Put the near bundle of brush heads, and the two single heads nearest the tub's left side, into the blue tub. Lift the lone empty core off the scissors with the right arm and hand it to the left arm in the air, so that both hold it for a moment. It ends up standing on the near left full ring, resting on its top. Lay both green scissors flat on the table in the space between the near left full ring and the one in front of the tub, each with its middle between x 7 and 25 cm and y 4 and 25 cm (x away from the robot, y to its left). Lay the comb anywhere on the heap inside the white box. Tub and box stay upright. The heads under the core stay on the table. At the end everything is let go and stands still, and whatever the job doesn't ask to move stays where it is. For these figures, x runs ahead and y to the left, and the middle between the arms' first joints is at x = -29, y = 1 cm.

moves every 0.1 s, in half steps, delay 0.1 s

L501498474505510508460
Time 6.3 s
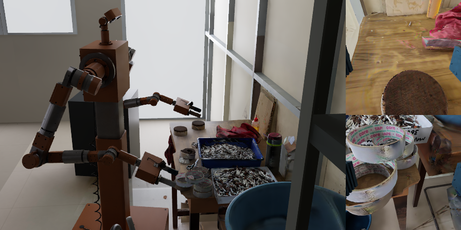C520 R505701600591540491489502401088e358677604 L545694793593537492492500400088e403689808

R502494496 L506494445507522513460
R504494496 L511488410514536519460
R502498496 L512488388519546524460
R502496496 L516482382517550524464
R502496498 L516480382519550526477
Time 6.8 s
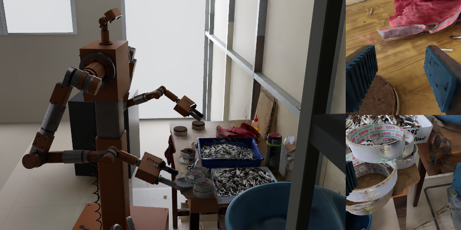C520 R505701600591540491489502401088e358677604 L546695772577557472463506407035e426689820

L516480382521548526489
L518480382519548526500
L518482383517550526500
L520482383519548526500
L524508399514536519500
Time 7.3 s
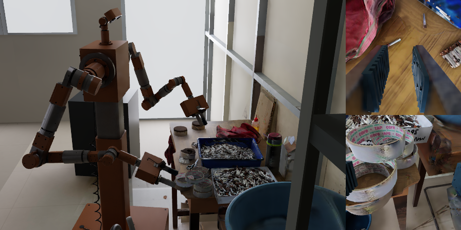C520 R505701600591540491489502401088e358677604 L548694739538582457422503437020e472679819

L529532412509524511500
L524560437505510508500
L525574453
L517568468
L512552477
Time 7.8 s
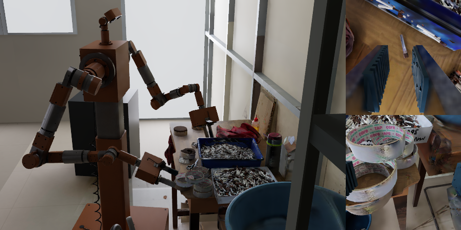C520 R505701600591540491489502401088e358677604 L554709719525587457413500450020e487673804

L507526489
L502506500
hold
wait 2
L509502489
L516506476
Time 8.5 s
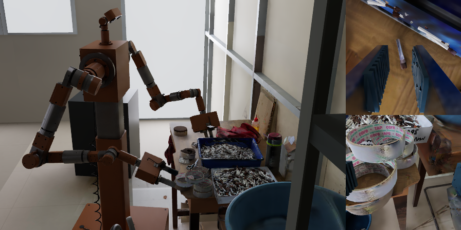C520 R505701600591540491489502401088e358677604 L556713717524587457414499449020e486674802

L508504485
hold
hold
L500498500500498500495
L500498500
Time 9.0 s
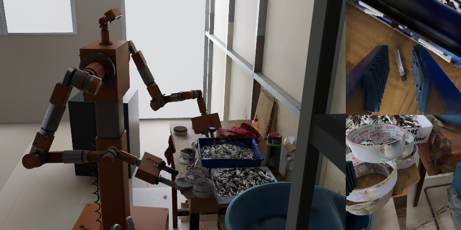C520 R505701600591540491489502401088e358677604 L557712714525587457414500450019e487674799

L500504498
L502508498
L500506498
L500506500
L500508500
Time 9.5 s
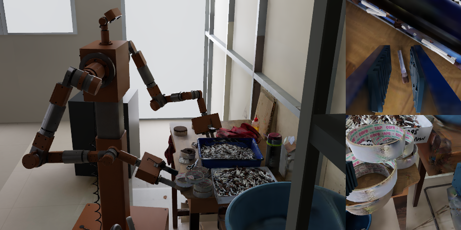C520 R505701600591540491489502401088e358677604 L557713714525587457414500449016e487674799

L498508500
L500508500
L500508500
L500508500
L500508500
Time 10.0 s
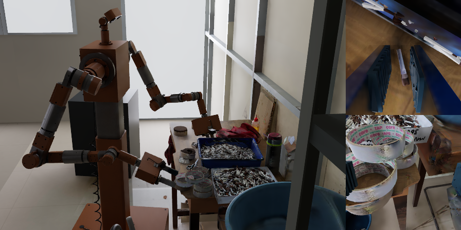C520 R505701600591540491489502401088e358677604 L557716714525587457414500449016e486674799

L498508500
L498508500
L500508500
L500500500
L500500500
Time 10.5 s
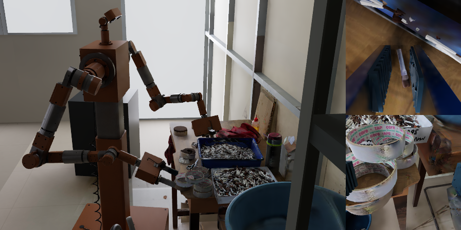C520 R505701600591540491489502401088e358677604 L557716714525587457414500449016e485675799

L500494500
L500496500
L500498500500500500495
L500500500500500500495
L500500500500500500493
L500500500500500500494
L500500500500500500495
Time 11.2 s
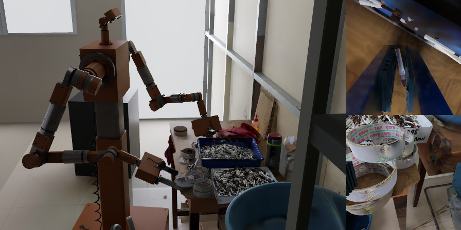C520 R505701600591540491489502401088e358677604 L557716714525587457414500449005e486675799

L500500500500500500495
hold
hold
L495482511
L488462519500500500505
L483438530
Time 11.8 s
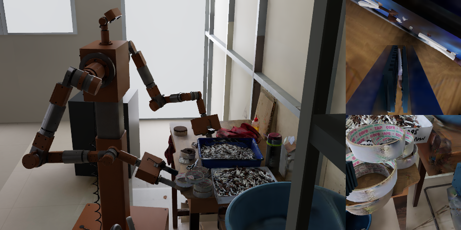C520 R505701600591540491489502401088e358677604 L556714715525587457413500450004e486674800

L478420541
L485410528500502500500
L491408511504504500500
L514444458510508503500
L535480412513514507500
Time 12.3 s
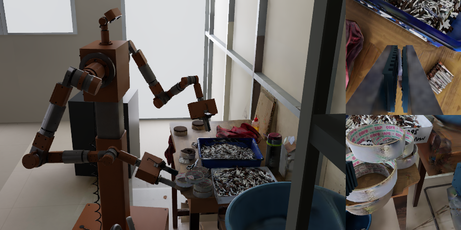C520 R505701600591540491489502401088e358677604 L552694721523589459413500451004e492669802

L536494402515516506500
L538502403515514506500
L527528429511510505500
L516552456504506502500
L506556481
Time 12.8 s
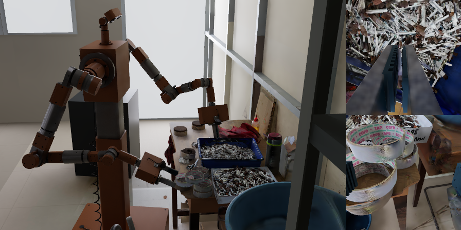C520 R505701600591540491489502401088e358677604 L561698698513594468407500462003e504655779

L500546496
L498524500
L498506500
hold
hold
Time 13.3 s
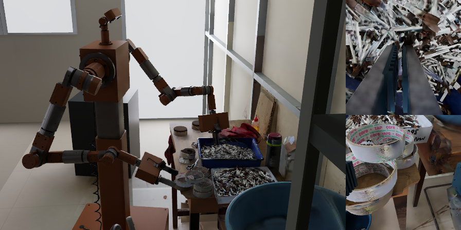C520 R505701600591540491489502401088e358677604 L561705697512594468407499462003e502657778

L500500500500500500518
L500500500500500500518
L500500500500500500511
hold
hold
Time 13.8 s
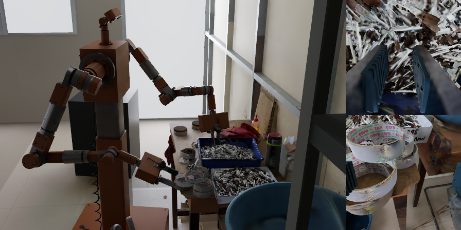C520 R505701600591540491489502401088e358677604 L561705697512594468407499462021e503656778

hold
L500474502
L500450502
L501442528508514499500
L500444556516528500500
L505468586524542499500
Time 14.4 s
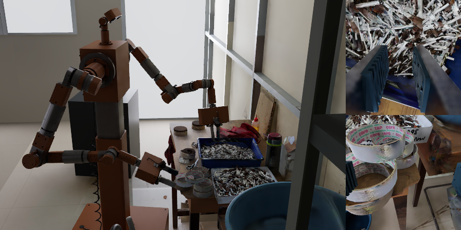C520 R505701600591540491489502401088e358677604 L560695701509595471404500471021e506652780

L503490604528552499500
L502498610528552501500
L504500610530552501500
L503526586524540499500
L502552562516528500500
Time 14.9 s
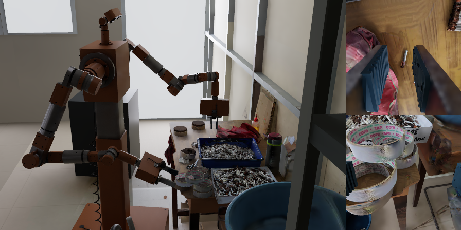C520 R505701600591540491489502401088e358677604 L561694731501600497402502521021e513644791

L500576534508514501500
L499588510
L496574502e472542487
L496554500e476536482
L494530499
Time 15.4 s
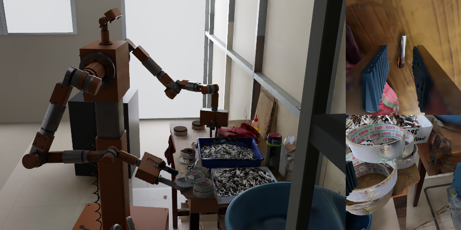C520 R505701600591540491489502401088e358677604 L560712735500600501404500528021e510650793

L496508500
hold
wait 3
L502502498500504500500
L502506496500510500500
L500508496500510500500
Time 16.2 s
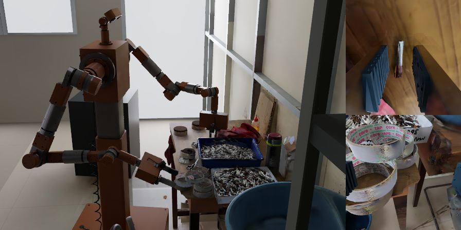C520 R505701600591540491489502401088e358677604 L560715735500600501405500530021e508652792

L500506496500510502500
L500506498
L500508498e489514491
L500508500e487516491
L498510498
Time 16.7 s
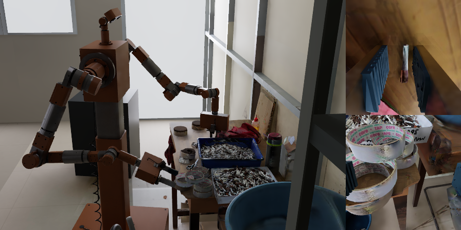C520 R505701600591540491489502401088e358677604 L560717734500600500406500535021e508652790

L498508498
L498508500
L500508500
L500500500
L500500500
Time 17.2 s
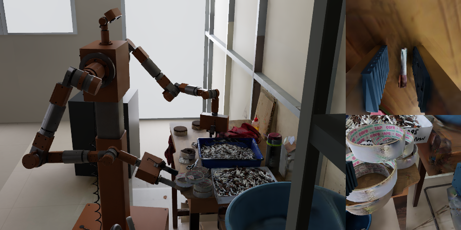C520 R505701600591540491489502401088e358677604 L560718734499600500406499535021e507653790

L500502500
L498498500
L496498502
hold
L500500500500500500495
L500500500500500500495
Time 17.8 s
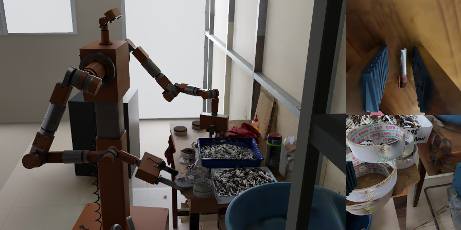C520 R505701600591540491489502401088e358677604 L560718734500600500407500536020e507653790

L500500500500500500491
L500500500500500500491
L500500500500500500493
L500500500500500500495
L500500500500500500495
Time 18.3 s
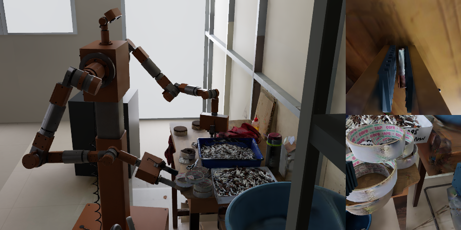C520 R505701600591540491489502401088e358677604 L560718734500600500407500536006e507653790

hold
hold
hold
L500476500
L500450500500500500505
L504420498
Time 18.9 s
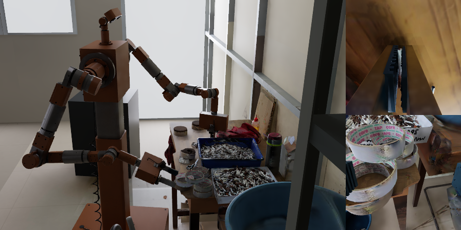C520 R505701600591540491489502401088e358677604 L559715734499600501407499536003e508652790

L504396498
L509404467496490496500
L515420436493480493500
L516456408491472491500
L516490388489466489500
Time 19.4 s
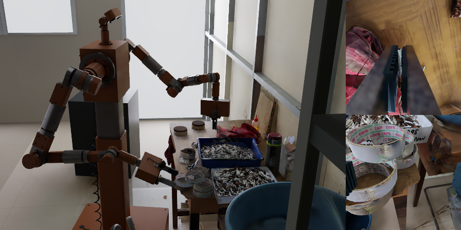C520 R505701600591540491489502401088e358677604 L562693725503600498403503525003e512644783

L514502384487464489500
L514504386487462489500
L509534417493476495500
L505562447496488496500
L500562478498494498500e478522478
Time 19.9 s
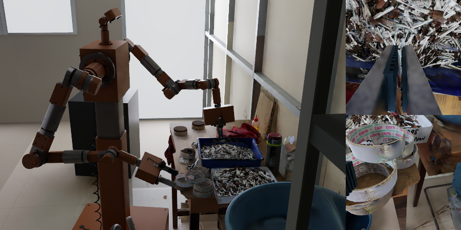C520 R505701600591540491489502401088e358677604 L566697698514599490401513494003e508643765

L495552494
L496528498
L498506500
hold
hold
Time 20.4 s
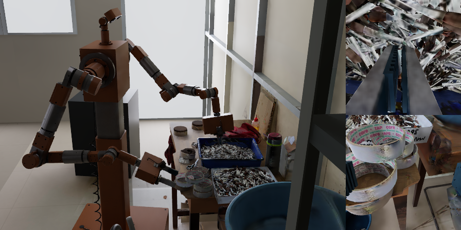C520 R505701600591540491489502401088e360678604 L566706697514599490401513492003e505646763

R496476502501500510500 L500500500500500500518
R494450505502500522500 L500500500500500500518
R510434519509510531460 L500474502500500500511
R519434532516518539460 L498448502
R532446541524532536460 L481442512496482498540
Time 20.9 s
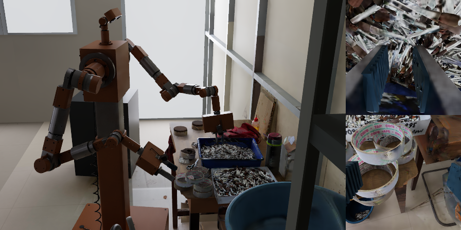C520 R504694602579560489484503401072e376684611 L565702697514599490401513493020e505647763

R541466546527546531464e737526636 L460446524492464499540
R548478555529546527476 L441474534488450497540
R548492559529544529488 L430498542484440498529
R544496558529544531500 L422508546484440500517
R544496558529542531500 L424504546484440498505
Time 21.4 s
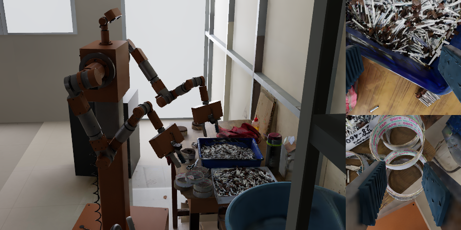C520 R512690613547586480441513420032e429687640 L552692705521597488414513450070e496660768

R544498558528542533500 L422504544484438498500
R542498556528544533500 L420506543484438500500
R537502550527544531500 L428510540486440499500
R533510545528544533500 L434514537486440499500
R528534535521530524500 L460544522490460499500
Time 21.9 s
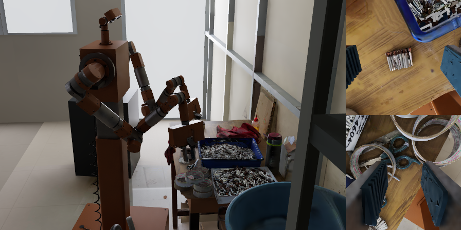C520 R521691627509599492410505456030e458671653 L533693719531594490459504409072e476677770

R523554530511514511500 L487574509494482501500
R508558517505506506500e487514493 L505568506498492502500
R501552506e480522484 L512554501
R498528498 L508528501e486506501
R498506498 L502506502e491502495
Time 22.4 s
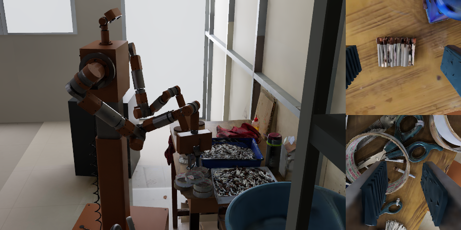C520 R525704632500600500406500467030e462668653 L532707720533594491472500404072e465683773

hold
hold
hold
R498516504 L504514504500498498500
R497532506 L509528505500496498500
R495534507 L506528503
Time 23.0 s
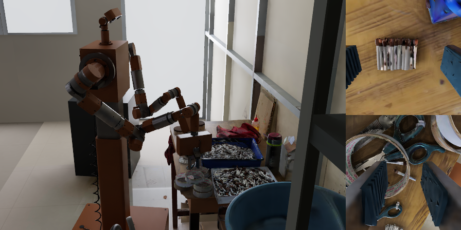C520 R526707632501600499406500467030e460669653 L533711720533594491473500404072e463684773

R496530504 L506524501
R498526502 L508522499
R498524500e490514485 L508522499
R498514500500502502469e494510485 L504512500500498500462
R498504496498502502469 L500502502500498500462
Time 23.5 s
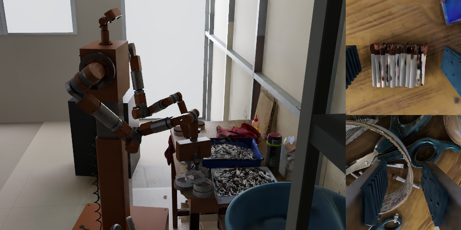C520 R525713633500600500406500467025e457671652 L535716720533594491474500403067e462685775

R500500500500500500480 L500500500500500500472
R500500500500500500492 L500500500500500500484
L500500500500500500489
L500500500500500500489
L500500500500500500489
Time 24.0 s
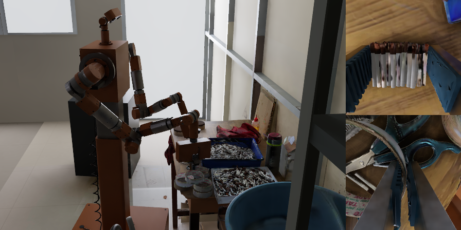C520 R525713633500600500405499467005e457672652 L534716720533594491474500403045e462685775

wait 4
R500488500 L492476503
R500476498 L482452504
R491464495 L474422505
R483456492 L466400506
R483448496 L497410472498508500490
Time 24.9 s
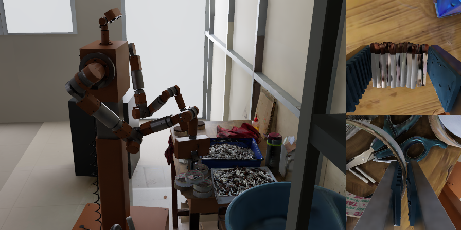C520 R523708633498600500405498468004e458671652 L529704723533594492475500403045e464683771

R486442499 L530428439498516500490
R492452503e515496488 L554460422500518498490
R496462502e513498487 L571488410500520498490
R498480498 L573496410500522500490
R500494500 L573498410500522500490
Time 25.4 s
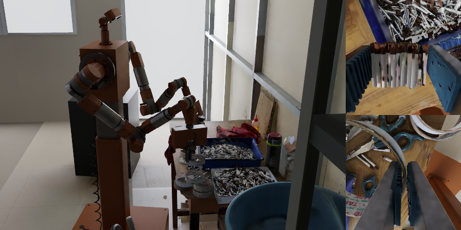C520 R520696633499600500405499468004e461670650 L540692704531594487460500408045e477672760

L559524431500516500490
L543550451502510500490
L520558478
L502554498e502510520
L498528500e504506518
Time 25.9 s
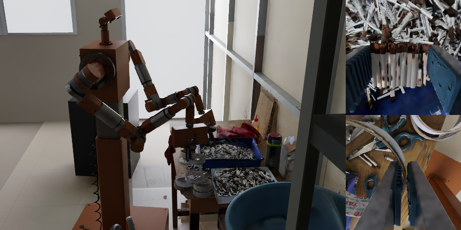C520 R520695633499600500405499468004e462669650 L552703689529594483450500414045e484665755

L500506504
hold
hold
hold
L500500498500500500518
L500500498500500500518
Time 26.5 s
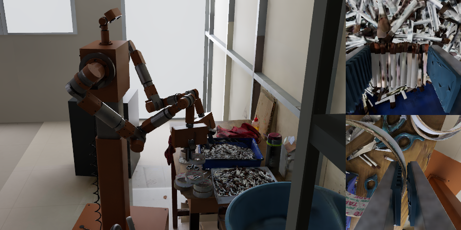C520 R520695633499600500405499468004e462669650 L552704690529594483450500414048e484666757

L500500500500500500511
hold
hold
hold
L500478500
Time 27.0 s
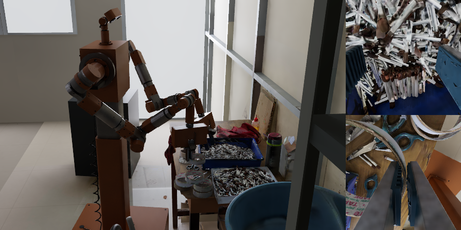C520 R520695633499600500405499468004e462669650 L552704690529594483450500414062e484666758

L500456502
L492440505493502491469
L483432510486506481469
R500494520500488500496 L473448515477510468478
R498490540500478500496 L470464517469512457490
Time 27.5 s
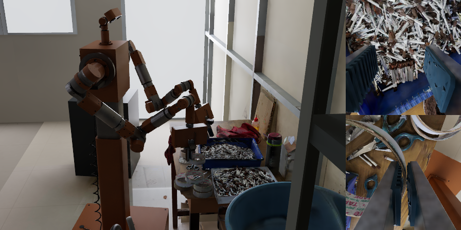C520 R520695633499600499406499466004e462669650 L550689691539588474447499415038e482669762

R497482567500464498496 L462472522467512457500
R495476587500452498496 L459476526467512457500
R496476595500450500496e502492518 L458480520469512455500
R498478599500448500496e506488515 L457484517471512457500e366554588
R509484586500468500496 L451492497479508472500e377536533
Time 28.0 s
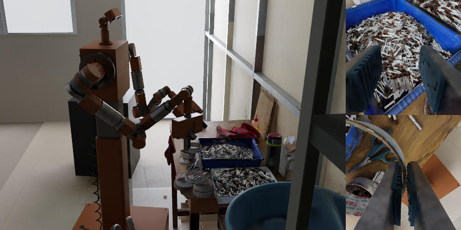C520 R519689657500600499430499429004e461667656 L540678695568546443436499423032e457688787

R516490577500486500496 L450496479486504483500
R514494561500494500496 L460496466493502493500
R513498545 L472506465e452502449
R506498523e509496493 L488500477e468500461
R501498506e508504485 L495500492
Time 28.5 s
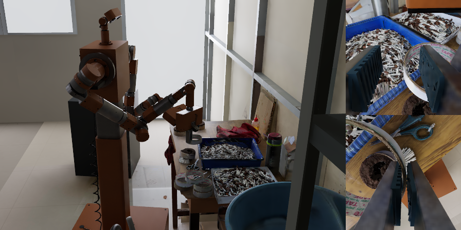C520 R522688672500600500435500424004e462663662 L531677688570537439434499425032e439692786

R502500496
hold
hold
L511510493
L523520486
L523522486
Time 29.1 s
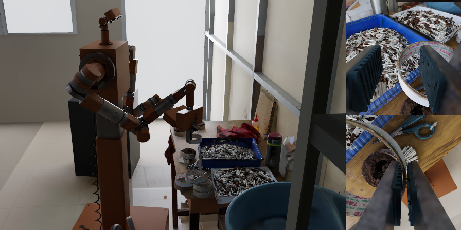C520 R522688671500600500435500424004e463663661 L533679687570538439435500424032e438692785

L519520488e490498479
L515516488e485498475
L513514489
L507508493500500500468
L502502500500500500468
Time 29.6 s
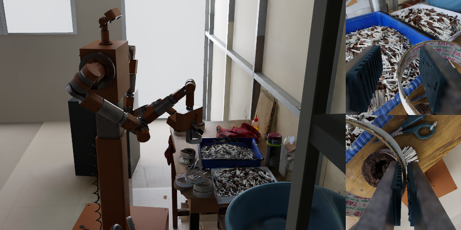C520 R522688671500600500435500424004e463663661 L537684684570538439435499424027e438692781

L500500500500500500478
L500500500500500500491
hold
hold
hold
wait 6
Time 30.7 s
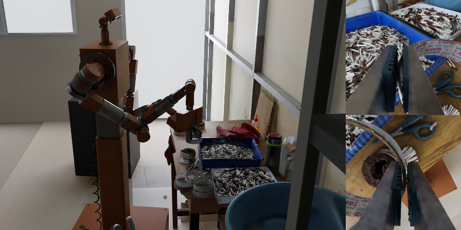C520 R522688671500600500435500424004e463663661 L537684684570538439435500424004e438692781

hold
hold
hold
hold
hold
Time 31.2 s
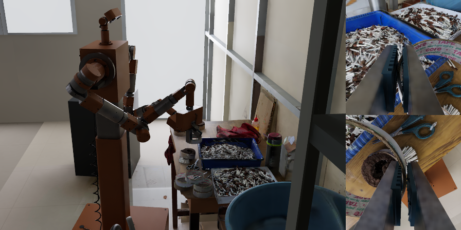C520 R522688671500600500435500424004e463663661 L537684684570538439435500424004e438692781

R500500500500500500524
R500500500500500500524
R500500500500500500516
hold
hold
hold
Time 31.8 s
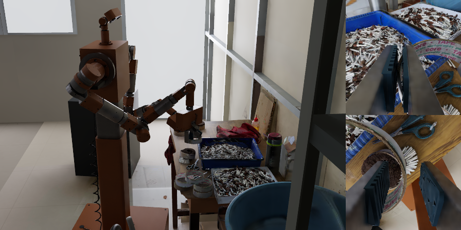C520 R522688671500600500435500424027e464663660 L537684684570538439434500424004e438692782

hold
R504476496
R507450489
R503472451500496498540 L492502523
R493502418500494498540e513530432 L485506548
R492514443502468498536e505534433 L478512579
R496514476501442494524 L472516599502496500497e441506575
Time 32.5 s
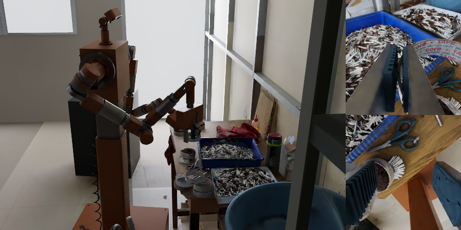C520 R522682661501600500440500420056e468664653 L535684691570537439435499424004e435693787

R493514489499438492511 L475516609502490500497e424502562
R493516491499438494500 L478514613500486500497
R493516493501438494500 L478514615502486500497
R493516495501438494500 L478516615502486502497
R492518497501438494500 L480514615500486502497
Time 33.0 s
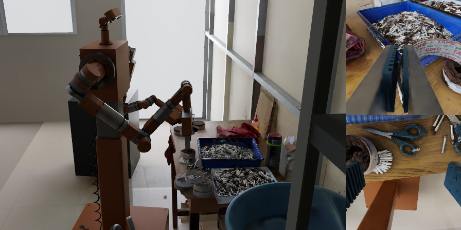C520 R520686659506600504498504400074e466670641 L530687721576537447443500418004e417692806

R492518497501438494500 L478514615500486500497
R491520495499438494500 L478514615502484500497
R493518495501438492500 L478516615502484502497
R494518497501438494500 L480514613500486502497
R494520497499438494500 L478514615500486502497
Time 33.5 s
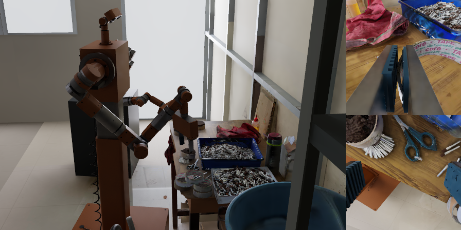C520 R518691659508599510557504418074e464675630 L525690753583537459455500411004e398685822

R494520497501436494500 L480522601502486502497
R494518497501436494500 L483530586502488500497
R496528496499450494500 L491538549500494500497
R494538499500462496500 L494548521
R496558504500482498500 L499526508
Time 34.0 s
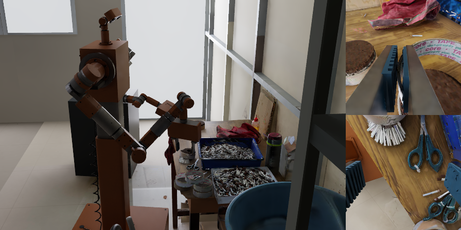C520 R517698659506599516593500464074e461678619 L521698774587537466464500407004e385676830

R499574508 L498506502
R497568508
R499556506
R498530504
R498508500
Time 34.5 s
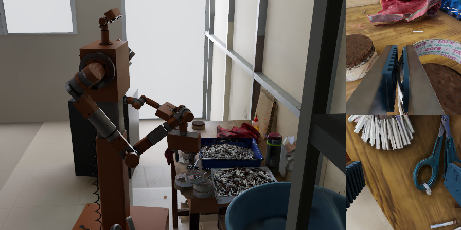C520 R517713661507598516594500465074e455682617 L521699774586538467464500407004e384676830

hold
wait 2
L498502502
L494504503
L492502503
L494502503
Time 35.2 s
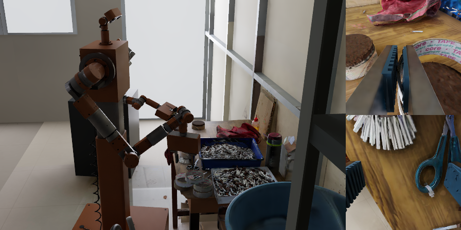C520 R517713661506598516594500465074e454682617 L520700774586537466464500407004e383675830

L498506500
L500508500
L500508500
L500508500
L500508500
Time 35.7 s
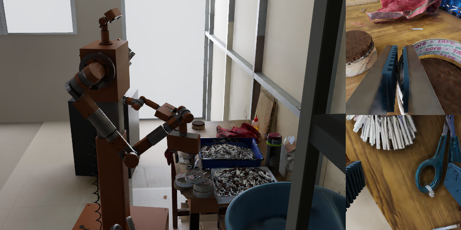C520 R517713661506598516594500465074e454682617 L519701774586537466464500407004e382675829

L500508500
L500508502
L500508502
L500508500
L500508500
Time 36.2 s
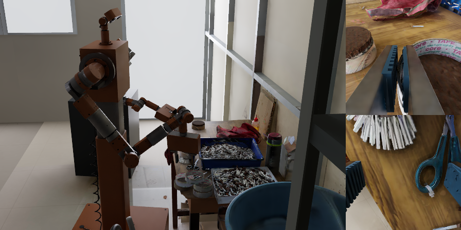C520 R517713661506598516594500465074e454682617 L519703774586537466464500407004e382675829

L500508500
L500508500
L500504500
hold
hold
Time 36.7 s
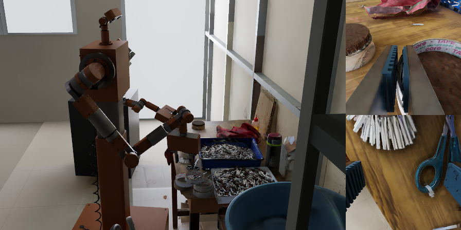C520 R517713661506598516594500465074e454682617 L519704774587537466464500407004e382675828

hold
R485500512
R470500523
R480500516
R496500504
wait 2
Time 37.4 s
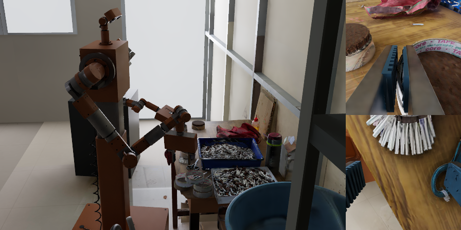C520 R513714664506599516594500466074e452683619 L519704774587537466464500407004e382675828

R498502500
R498506500
R500508500
R500508500
R500508498
R498508498
R500508500
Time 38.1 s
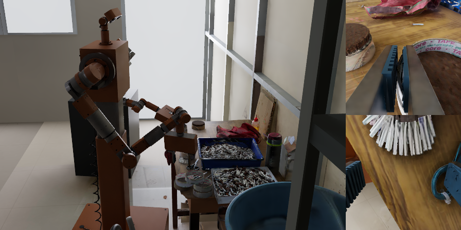C520 R513715664506598516594500465074e451683619 L519704774587537466464500407004e382675828

R500508500
R500508500
R498508500
R500500500
R500500500
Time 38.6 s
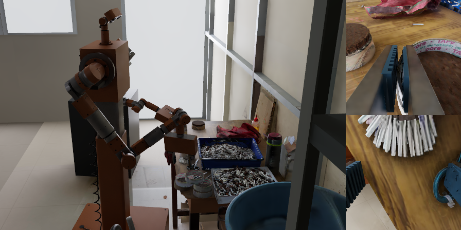C520 R513716664507598516594499465074e450684618 L519704774587537466464500407004e382675828

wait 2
R498504500
R500508500
R485506494
R470504487
R460504484
R456504482
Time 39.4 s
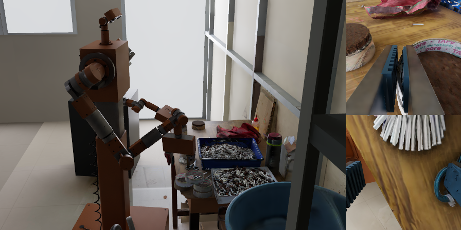C520 R509716662508598517594498467073e447685617 L519704774587537466464500407004e382675828

R460504482
R464504484
R481488490500502502507
R494474497500502502507
R531482489500494500500
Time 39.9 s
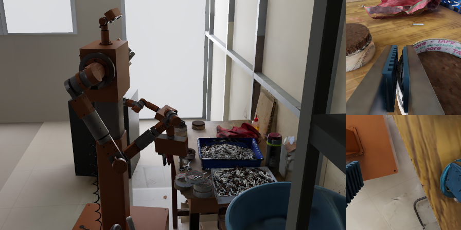C520 R500716659505599516594501466080e444686613 L519704774587537466464500407004e382675828

R564494477500486498500
R573500470500484500500
R571504470500482500500
R541502484500490500500
R510498495
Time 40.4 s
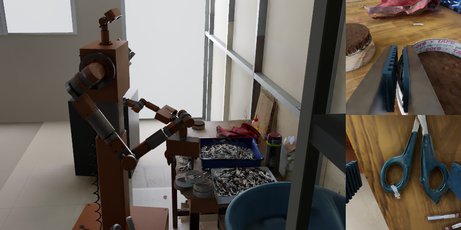C520 R518715652504599517598500478080e453682610 L519704774587537466464500407004e382675828

hold
hold
hold
R500504502500510500500
R502506504498520500500
R500506504498520500500
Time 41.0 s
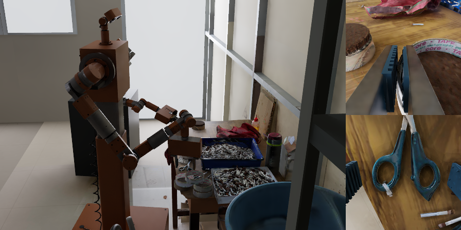C520 R517715653504599516596500473080e454682610 L519704774587537466464500407004e382675828

R500506504500510500500
R500508502
R500508500
R498508500
R498508500
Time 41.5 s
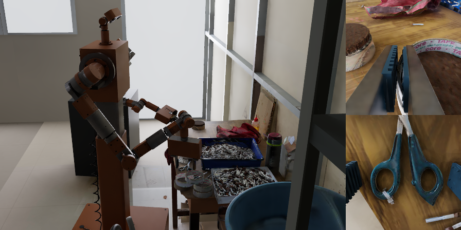C520 R517717654506599516594500467080e453682612 L519704774587537466464500407004e382675828

R500508500
R500508500
R500508498
R500500500
R500500500
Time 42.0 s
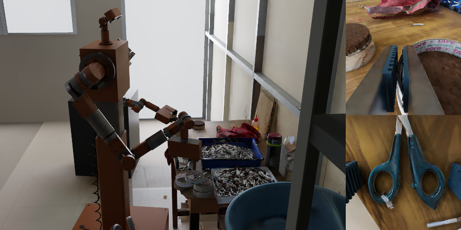C520 R518718654506599516594500466080e452683612 L519704774587537466464500407004e382675828

R500500498
R498498498
hold
R500500500500500500465
R500498500500500500465
R500498500500500500475
R500500500500500500484
R500500500500500500484
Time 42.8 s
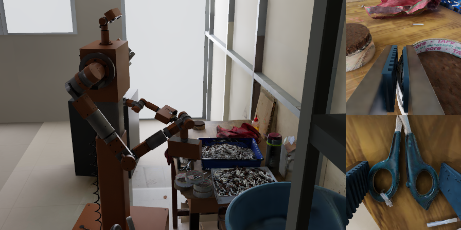C520 R517718654506599516594500466061e452683612 L519704774587537466464500407004e382675828

R500500500500500500484
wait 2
R500498496500514500490 L500500500500500500521
R499498492500528500490 L500500500500500500521
R499500492500534500490 L500500500500500500513
R499500494500536500490
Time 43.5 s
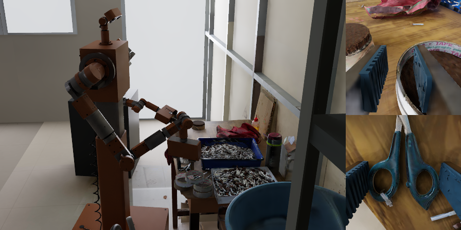C520 R517718652508599514587500450061e451683613 L519704774587537466464500407024e381675828

R495466494500524500490 L498486500
R491434495502510500490 L494470503
R491414507502506498490 L489462509
R488404519 L485460512
R499432564500502498490 L480452518
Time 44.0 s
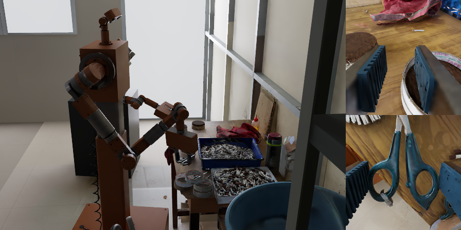C520 R514704652509599513580500439061e454682618 L518698776587537467464500407024e381673831

R507466606 L475446527
R505486624 L478458522
R507496626 L484470516
R507498626 L491486507
R507498626 L498496502
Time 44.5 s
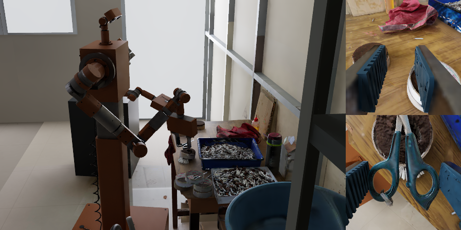C520 R516697680510599513579500438061e460675638 L513687781587537467464500407024e377667838

R505500624 Le507496513
R505500624 Le508496515
R505498626
R505498626500500502490
R506510616
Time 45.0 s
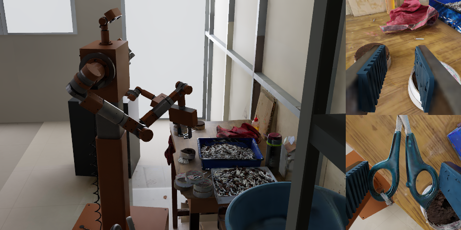C520 R518697714510599513579500438061e462666658 L513687781587537467464500407024e378666840

R505522606e515454547
R501554564e507484513
R500578522
R498574504
R496562500 Le507496513
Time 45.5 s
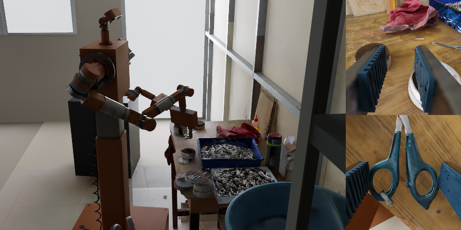C520 R520709732510599513579500438061e463659667 L513687782587537467464500407024e378666840

R498542498 Le508496515
R498524498e506506485
R500512500500500500514e509504487
R502504498500502498514
R500500500500502500509
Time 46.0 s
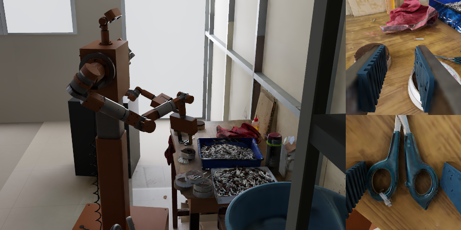C520 R520717732511599513579500438070e462661665 L513687781587537467464500407024e378666842

hold
hold
hold
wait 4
R500476496
R499452494
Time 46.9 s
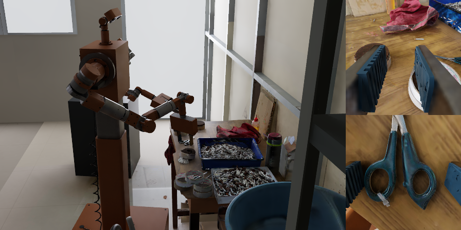C520 R520717732510599513578500438074e463661664 L513687781587537467464500407024e378666842

R502424484
R503404472
R505430435498496500510
R508462403496494500510e533518430
R512484388496496500500e529524416
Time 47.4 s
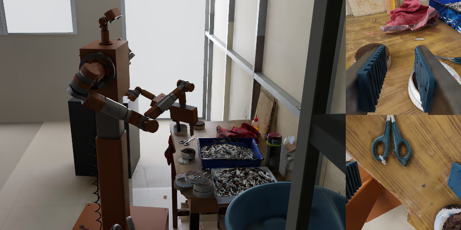C520 R519699721509599512579500439082e467661659 L513687781587537467464500407024e378666842

R512496382494496501500
R508500383496496502500
R508500385496496502500
R508500385494496503500
R508500383494496503500
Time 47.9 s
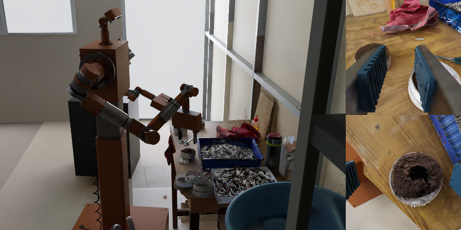C520 R521697690506600507582499443084e472667638 L513687781587537467464500407024e378666842

R508500383496496502500
R508500383496496502500
R508498383494496503500
R506498383494496503500
R506498383494496503500
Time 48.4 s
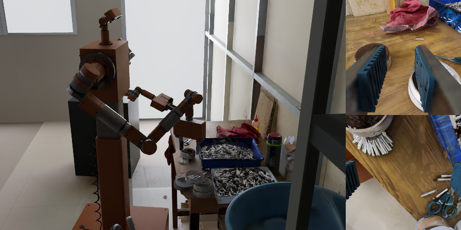C520 R522697655502600503585500447084e472670614 L513687781587537467464500407024e378666842

R506498383494496503500
R509516394496496502500
R512534406496496502500
R513556434
R514572458
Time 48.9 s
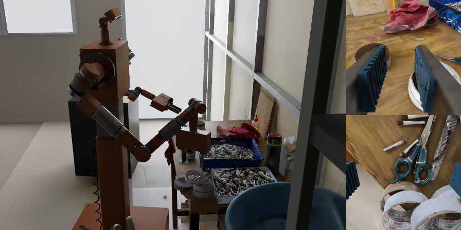C520 R525702631500600500587499450084e470670597 L513687781587537467464500407024e378666842

R507562475
R504550483
R503526494
R500506498
hold
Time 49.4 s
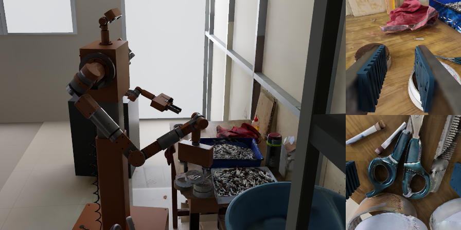C520 R527715626499600500586501450084e464673594 L513687781587537467464500407024e378666842

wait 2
R498500502500498500495
R496504502500498500495
R496506502
R496506502500498500500
R494506503
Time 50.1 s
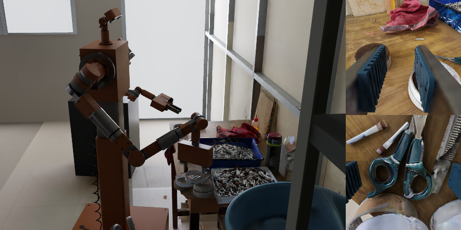C520 R526715627499600500587500451080e464673594 L513687781587537467464500407024e378666842

R496504502
R500504500
R500506500
R498508500
R500508500
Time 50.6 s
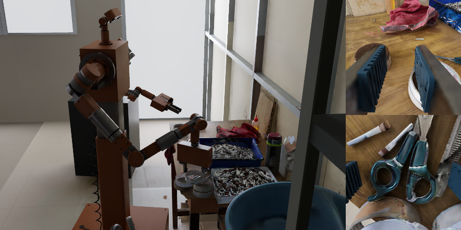C520 R526716627500600500587500451080e463674594 L513687781587537467464500407024e378666842

R500508500
R498508500
R500508500
R500508500
R500500500
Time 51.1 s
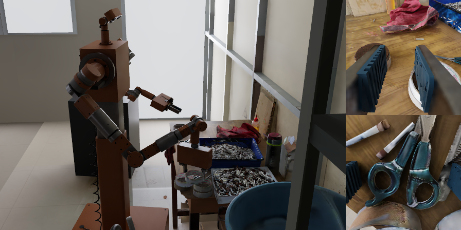C520 R526718627500600500587500451080e463674594 L513687781587537467464500407024e378666842

R500500500
R498502500
R498498500
R498496500
hold
R500498500500500500468
R500498500500500500468
R500498500500500500478
R500500500500500500484
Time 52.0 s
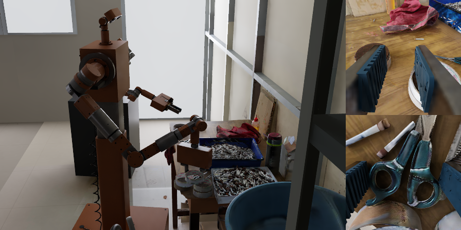C520 R526718627500600500587500451064e463674595 L513687781587537467464500407024e378666842

R500500500500500500484
R500500500500500500484
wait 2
R503490510500516500490
R506480517500532500490
R503460528502546500490
R498444534500558500490
R496420535500538498490
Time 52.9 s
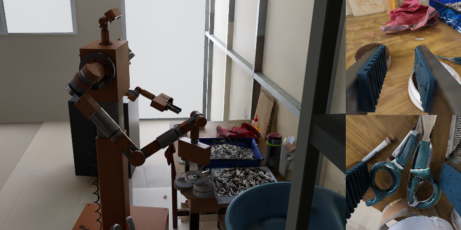C520 R525711632498600499565500424064e466673601 L513687781587537467464500407024e378666842

R493400533502516498490
R495432565502502498490
R495468603500492498490
R492488617500492500490
R492498619502492500490
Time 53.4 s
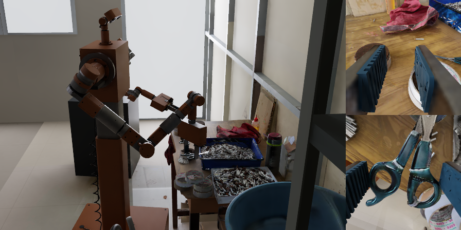C520 R523696652499600499563500422064e473669617 L513687781587537467464500407024e378666842

R488502620502490500490
R488502620500490500490
R488502620500490500490
R488502620500490500490
R488502618500490500490
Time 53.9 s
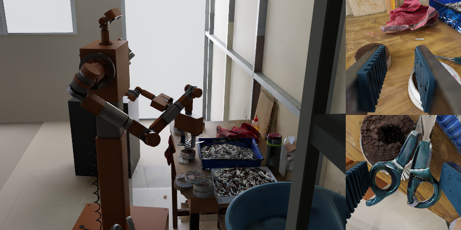C520 R521697681499600500569500427064e474666637 L513687781587537467464500407024e378666842

R488502620500490500490
R489514610500492500490
R490526600500492500490
R492554559
R494576523
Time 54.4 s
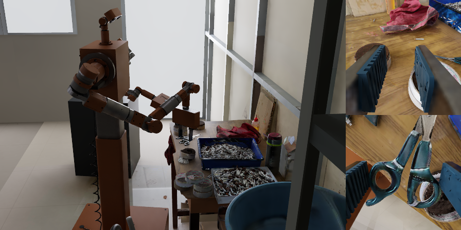C520 R519701709501600500574500433064e472659655 L513687781587537467464500407024e378666842

R496572504
R496556500
R498538498
R498524498
R500512500500500500514
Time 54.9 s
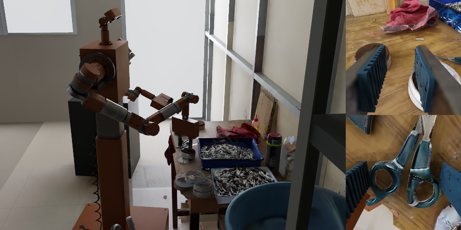C520 R519716711500600500574500433064e468663656 L513687781587537467464500407024e378666842

R500502500500500500514
R500500500500500500509
hold
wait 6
R498474498
R498448496
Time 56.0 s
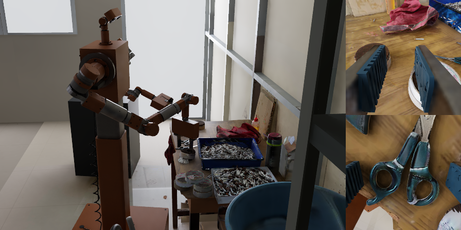C520 R518716711500600500574500433077e468663655 L513687781587537467464500407024e378666842

R499420492
R501398486
R510422447500498500460
R519452410500498500460
R525480391500500498460
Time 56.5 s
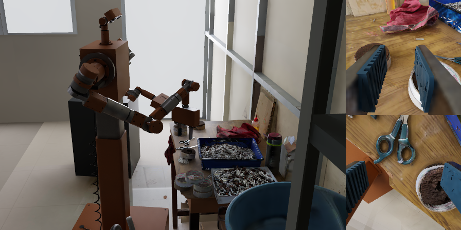C520 R519696702500600499575499434061e474660651 L513687781587537467464500407024e378666842

R526496387500498498472
R524500383500498500484
R524500383500498500495
R524502383
R524502381500498500500
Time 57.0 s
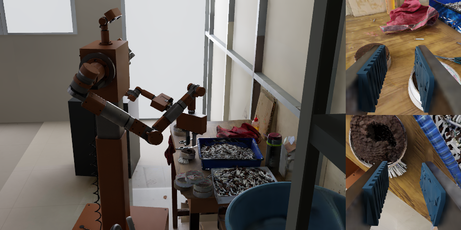C520 R525694672500600499576499436028e477664629 L513687781587537467464500407024e378666842

R524500381
R522500383500498500500
R522502383
R524504383498500500500
R522528403
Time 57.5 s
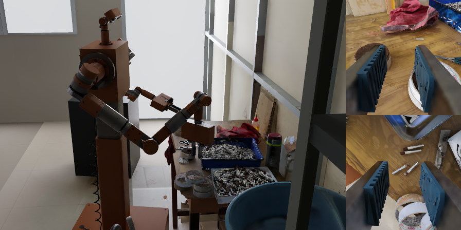C520 R531695637499600499578500438028e476666606 L513687781587537467464500407024e378666842

R520552425500498500500
R515568452
R511580473
R506568485
R503554490
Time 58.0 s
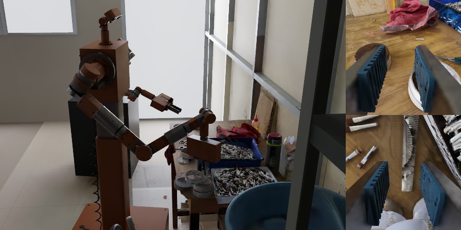C520 R536710626500600500579500439028e472668597 L513687781587537467464500407024e378666842

R502528496
R500504500
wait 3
R500504500500502500500
R500508500
R500508500500504500500
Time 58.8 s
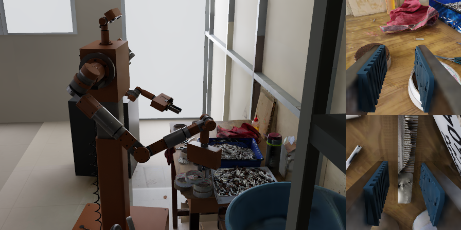C520 R537716625500600500579500438028e470670597 L513687781587537467464500407024e378666842

R500506500
R500504500
R500506500
R500508500
R500508500
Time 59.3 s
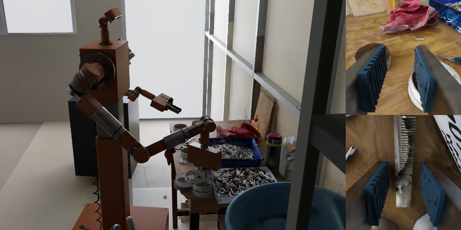C520 R537717624500600500578500437028e469670597 L513687781587537467464500407024e378666842

R500508500
R500508500
R500500500
R500500500
R500502500
R498498500
R496498500
hold
R500500500500500500473
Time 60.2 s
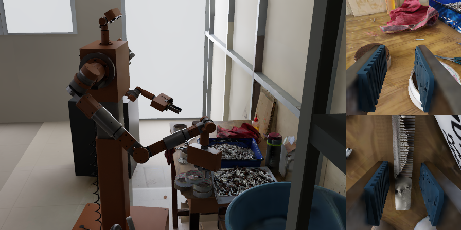C520 R537718624500600500577500437027e469670597 L513687781587537467464500407024e378666842

R500500500500500500473
R500500500500500500483
R500500500500500500486
R500500500500500500486
R500500500500500500486
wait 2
R489496511
R478492520
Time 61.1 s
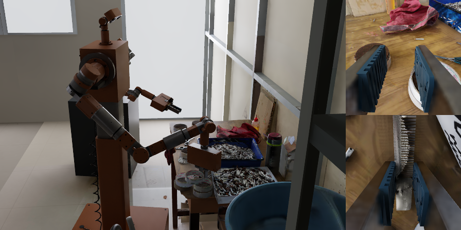C520 R536718625500600499577500437015e469670597 L513687781587537467464500407024e378666842

R474472523500512500490
R474452523500528500490
R489428513500524498490
R500410504502518498490
R541422486503524494490
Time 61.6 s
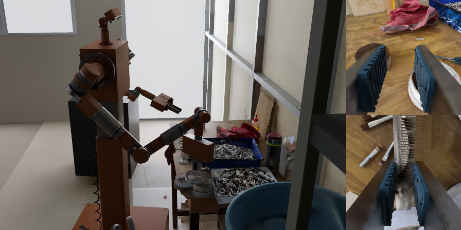C520 R530704629499600499565500424015e470669600 L513687781587537467464500407024e378666842

R575442470507528489490
R593470462508528485490
R604492459508528483490
R602498457508526485490
R602500457508526483490
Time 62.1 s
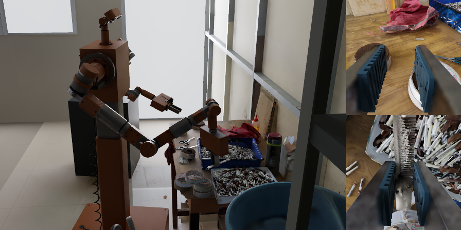C520 R555697620513599505543499410015e479662599 L513687781587537467464500407024e378666842

R583524465507524487490
R564546473507518491490
R533552487504510496490
R506548497
R500528500
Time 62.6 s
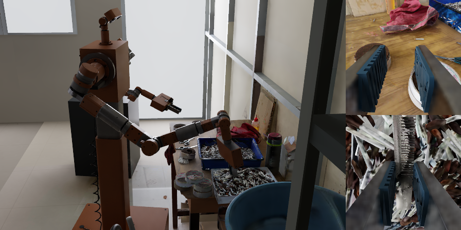C520 R570704613523597507529500404015e481659599 L513687781587537467464500407024e378666842

R500506500
hold
hold
R500500500500498500518
R498502500500498500518
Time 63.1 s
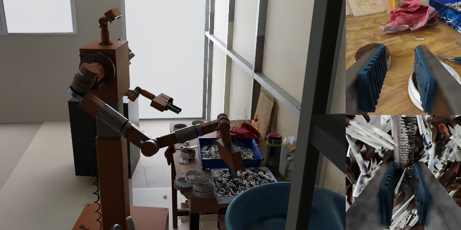C520 R570707613523597507529500404019e480660599 L513687781587537467464500407024e378666842

R500502498500500500512
R500498500
hold
hold
hold
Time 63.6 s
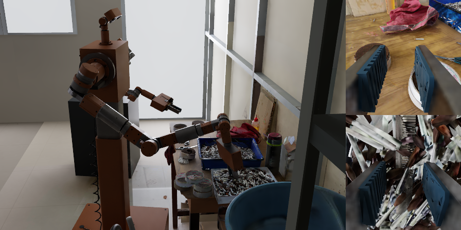C520 R570707613523597507529500404032e480660599 L513687781587537467464500407024e378666842

R498476500
R496450500
R472438503
R450430503
R452448503
R460464504
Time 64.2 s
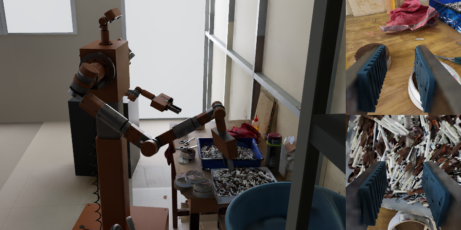C520 R563693614522597506530499405032e480660597 L513687781587537467464500407024e378666842

R480484502
R496498500
hold
hold
hold
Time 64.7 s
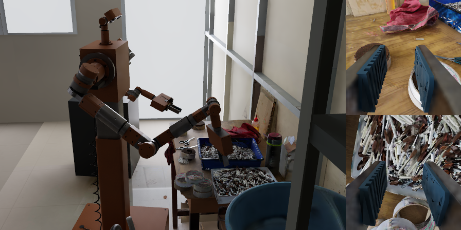C520 R559690615523597507530499405032e479661597 L513687781587537467464500407024e378666842

hold
hold
hold
hold
hold
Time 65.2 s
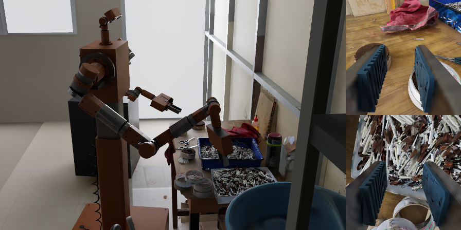C520 R559690615523597507530499405032e479661597 L513687781587537467464500407024e378666842

hold
hold
hold
hold
hold
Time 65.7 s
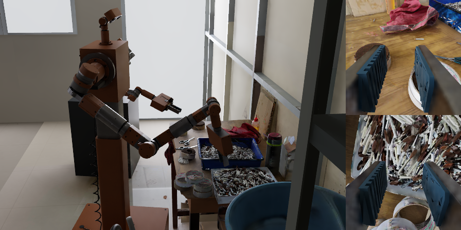C520 R559690615523597507530499405032e479661597 L513687781587537467464500407024e378666842

done
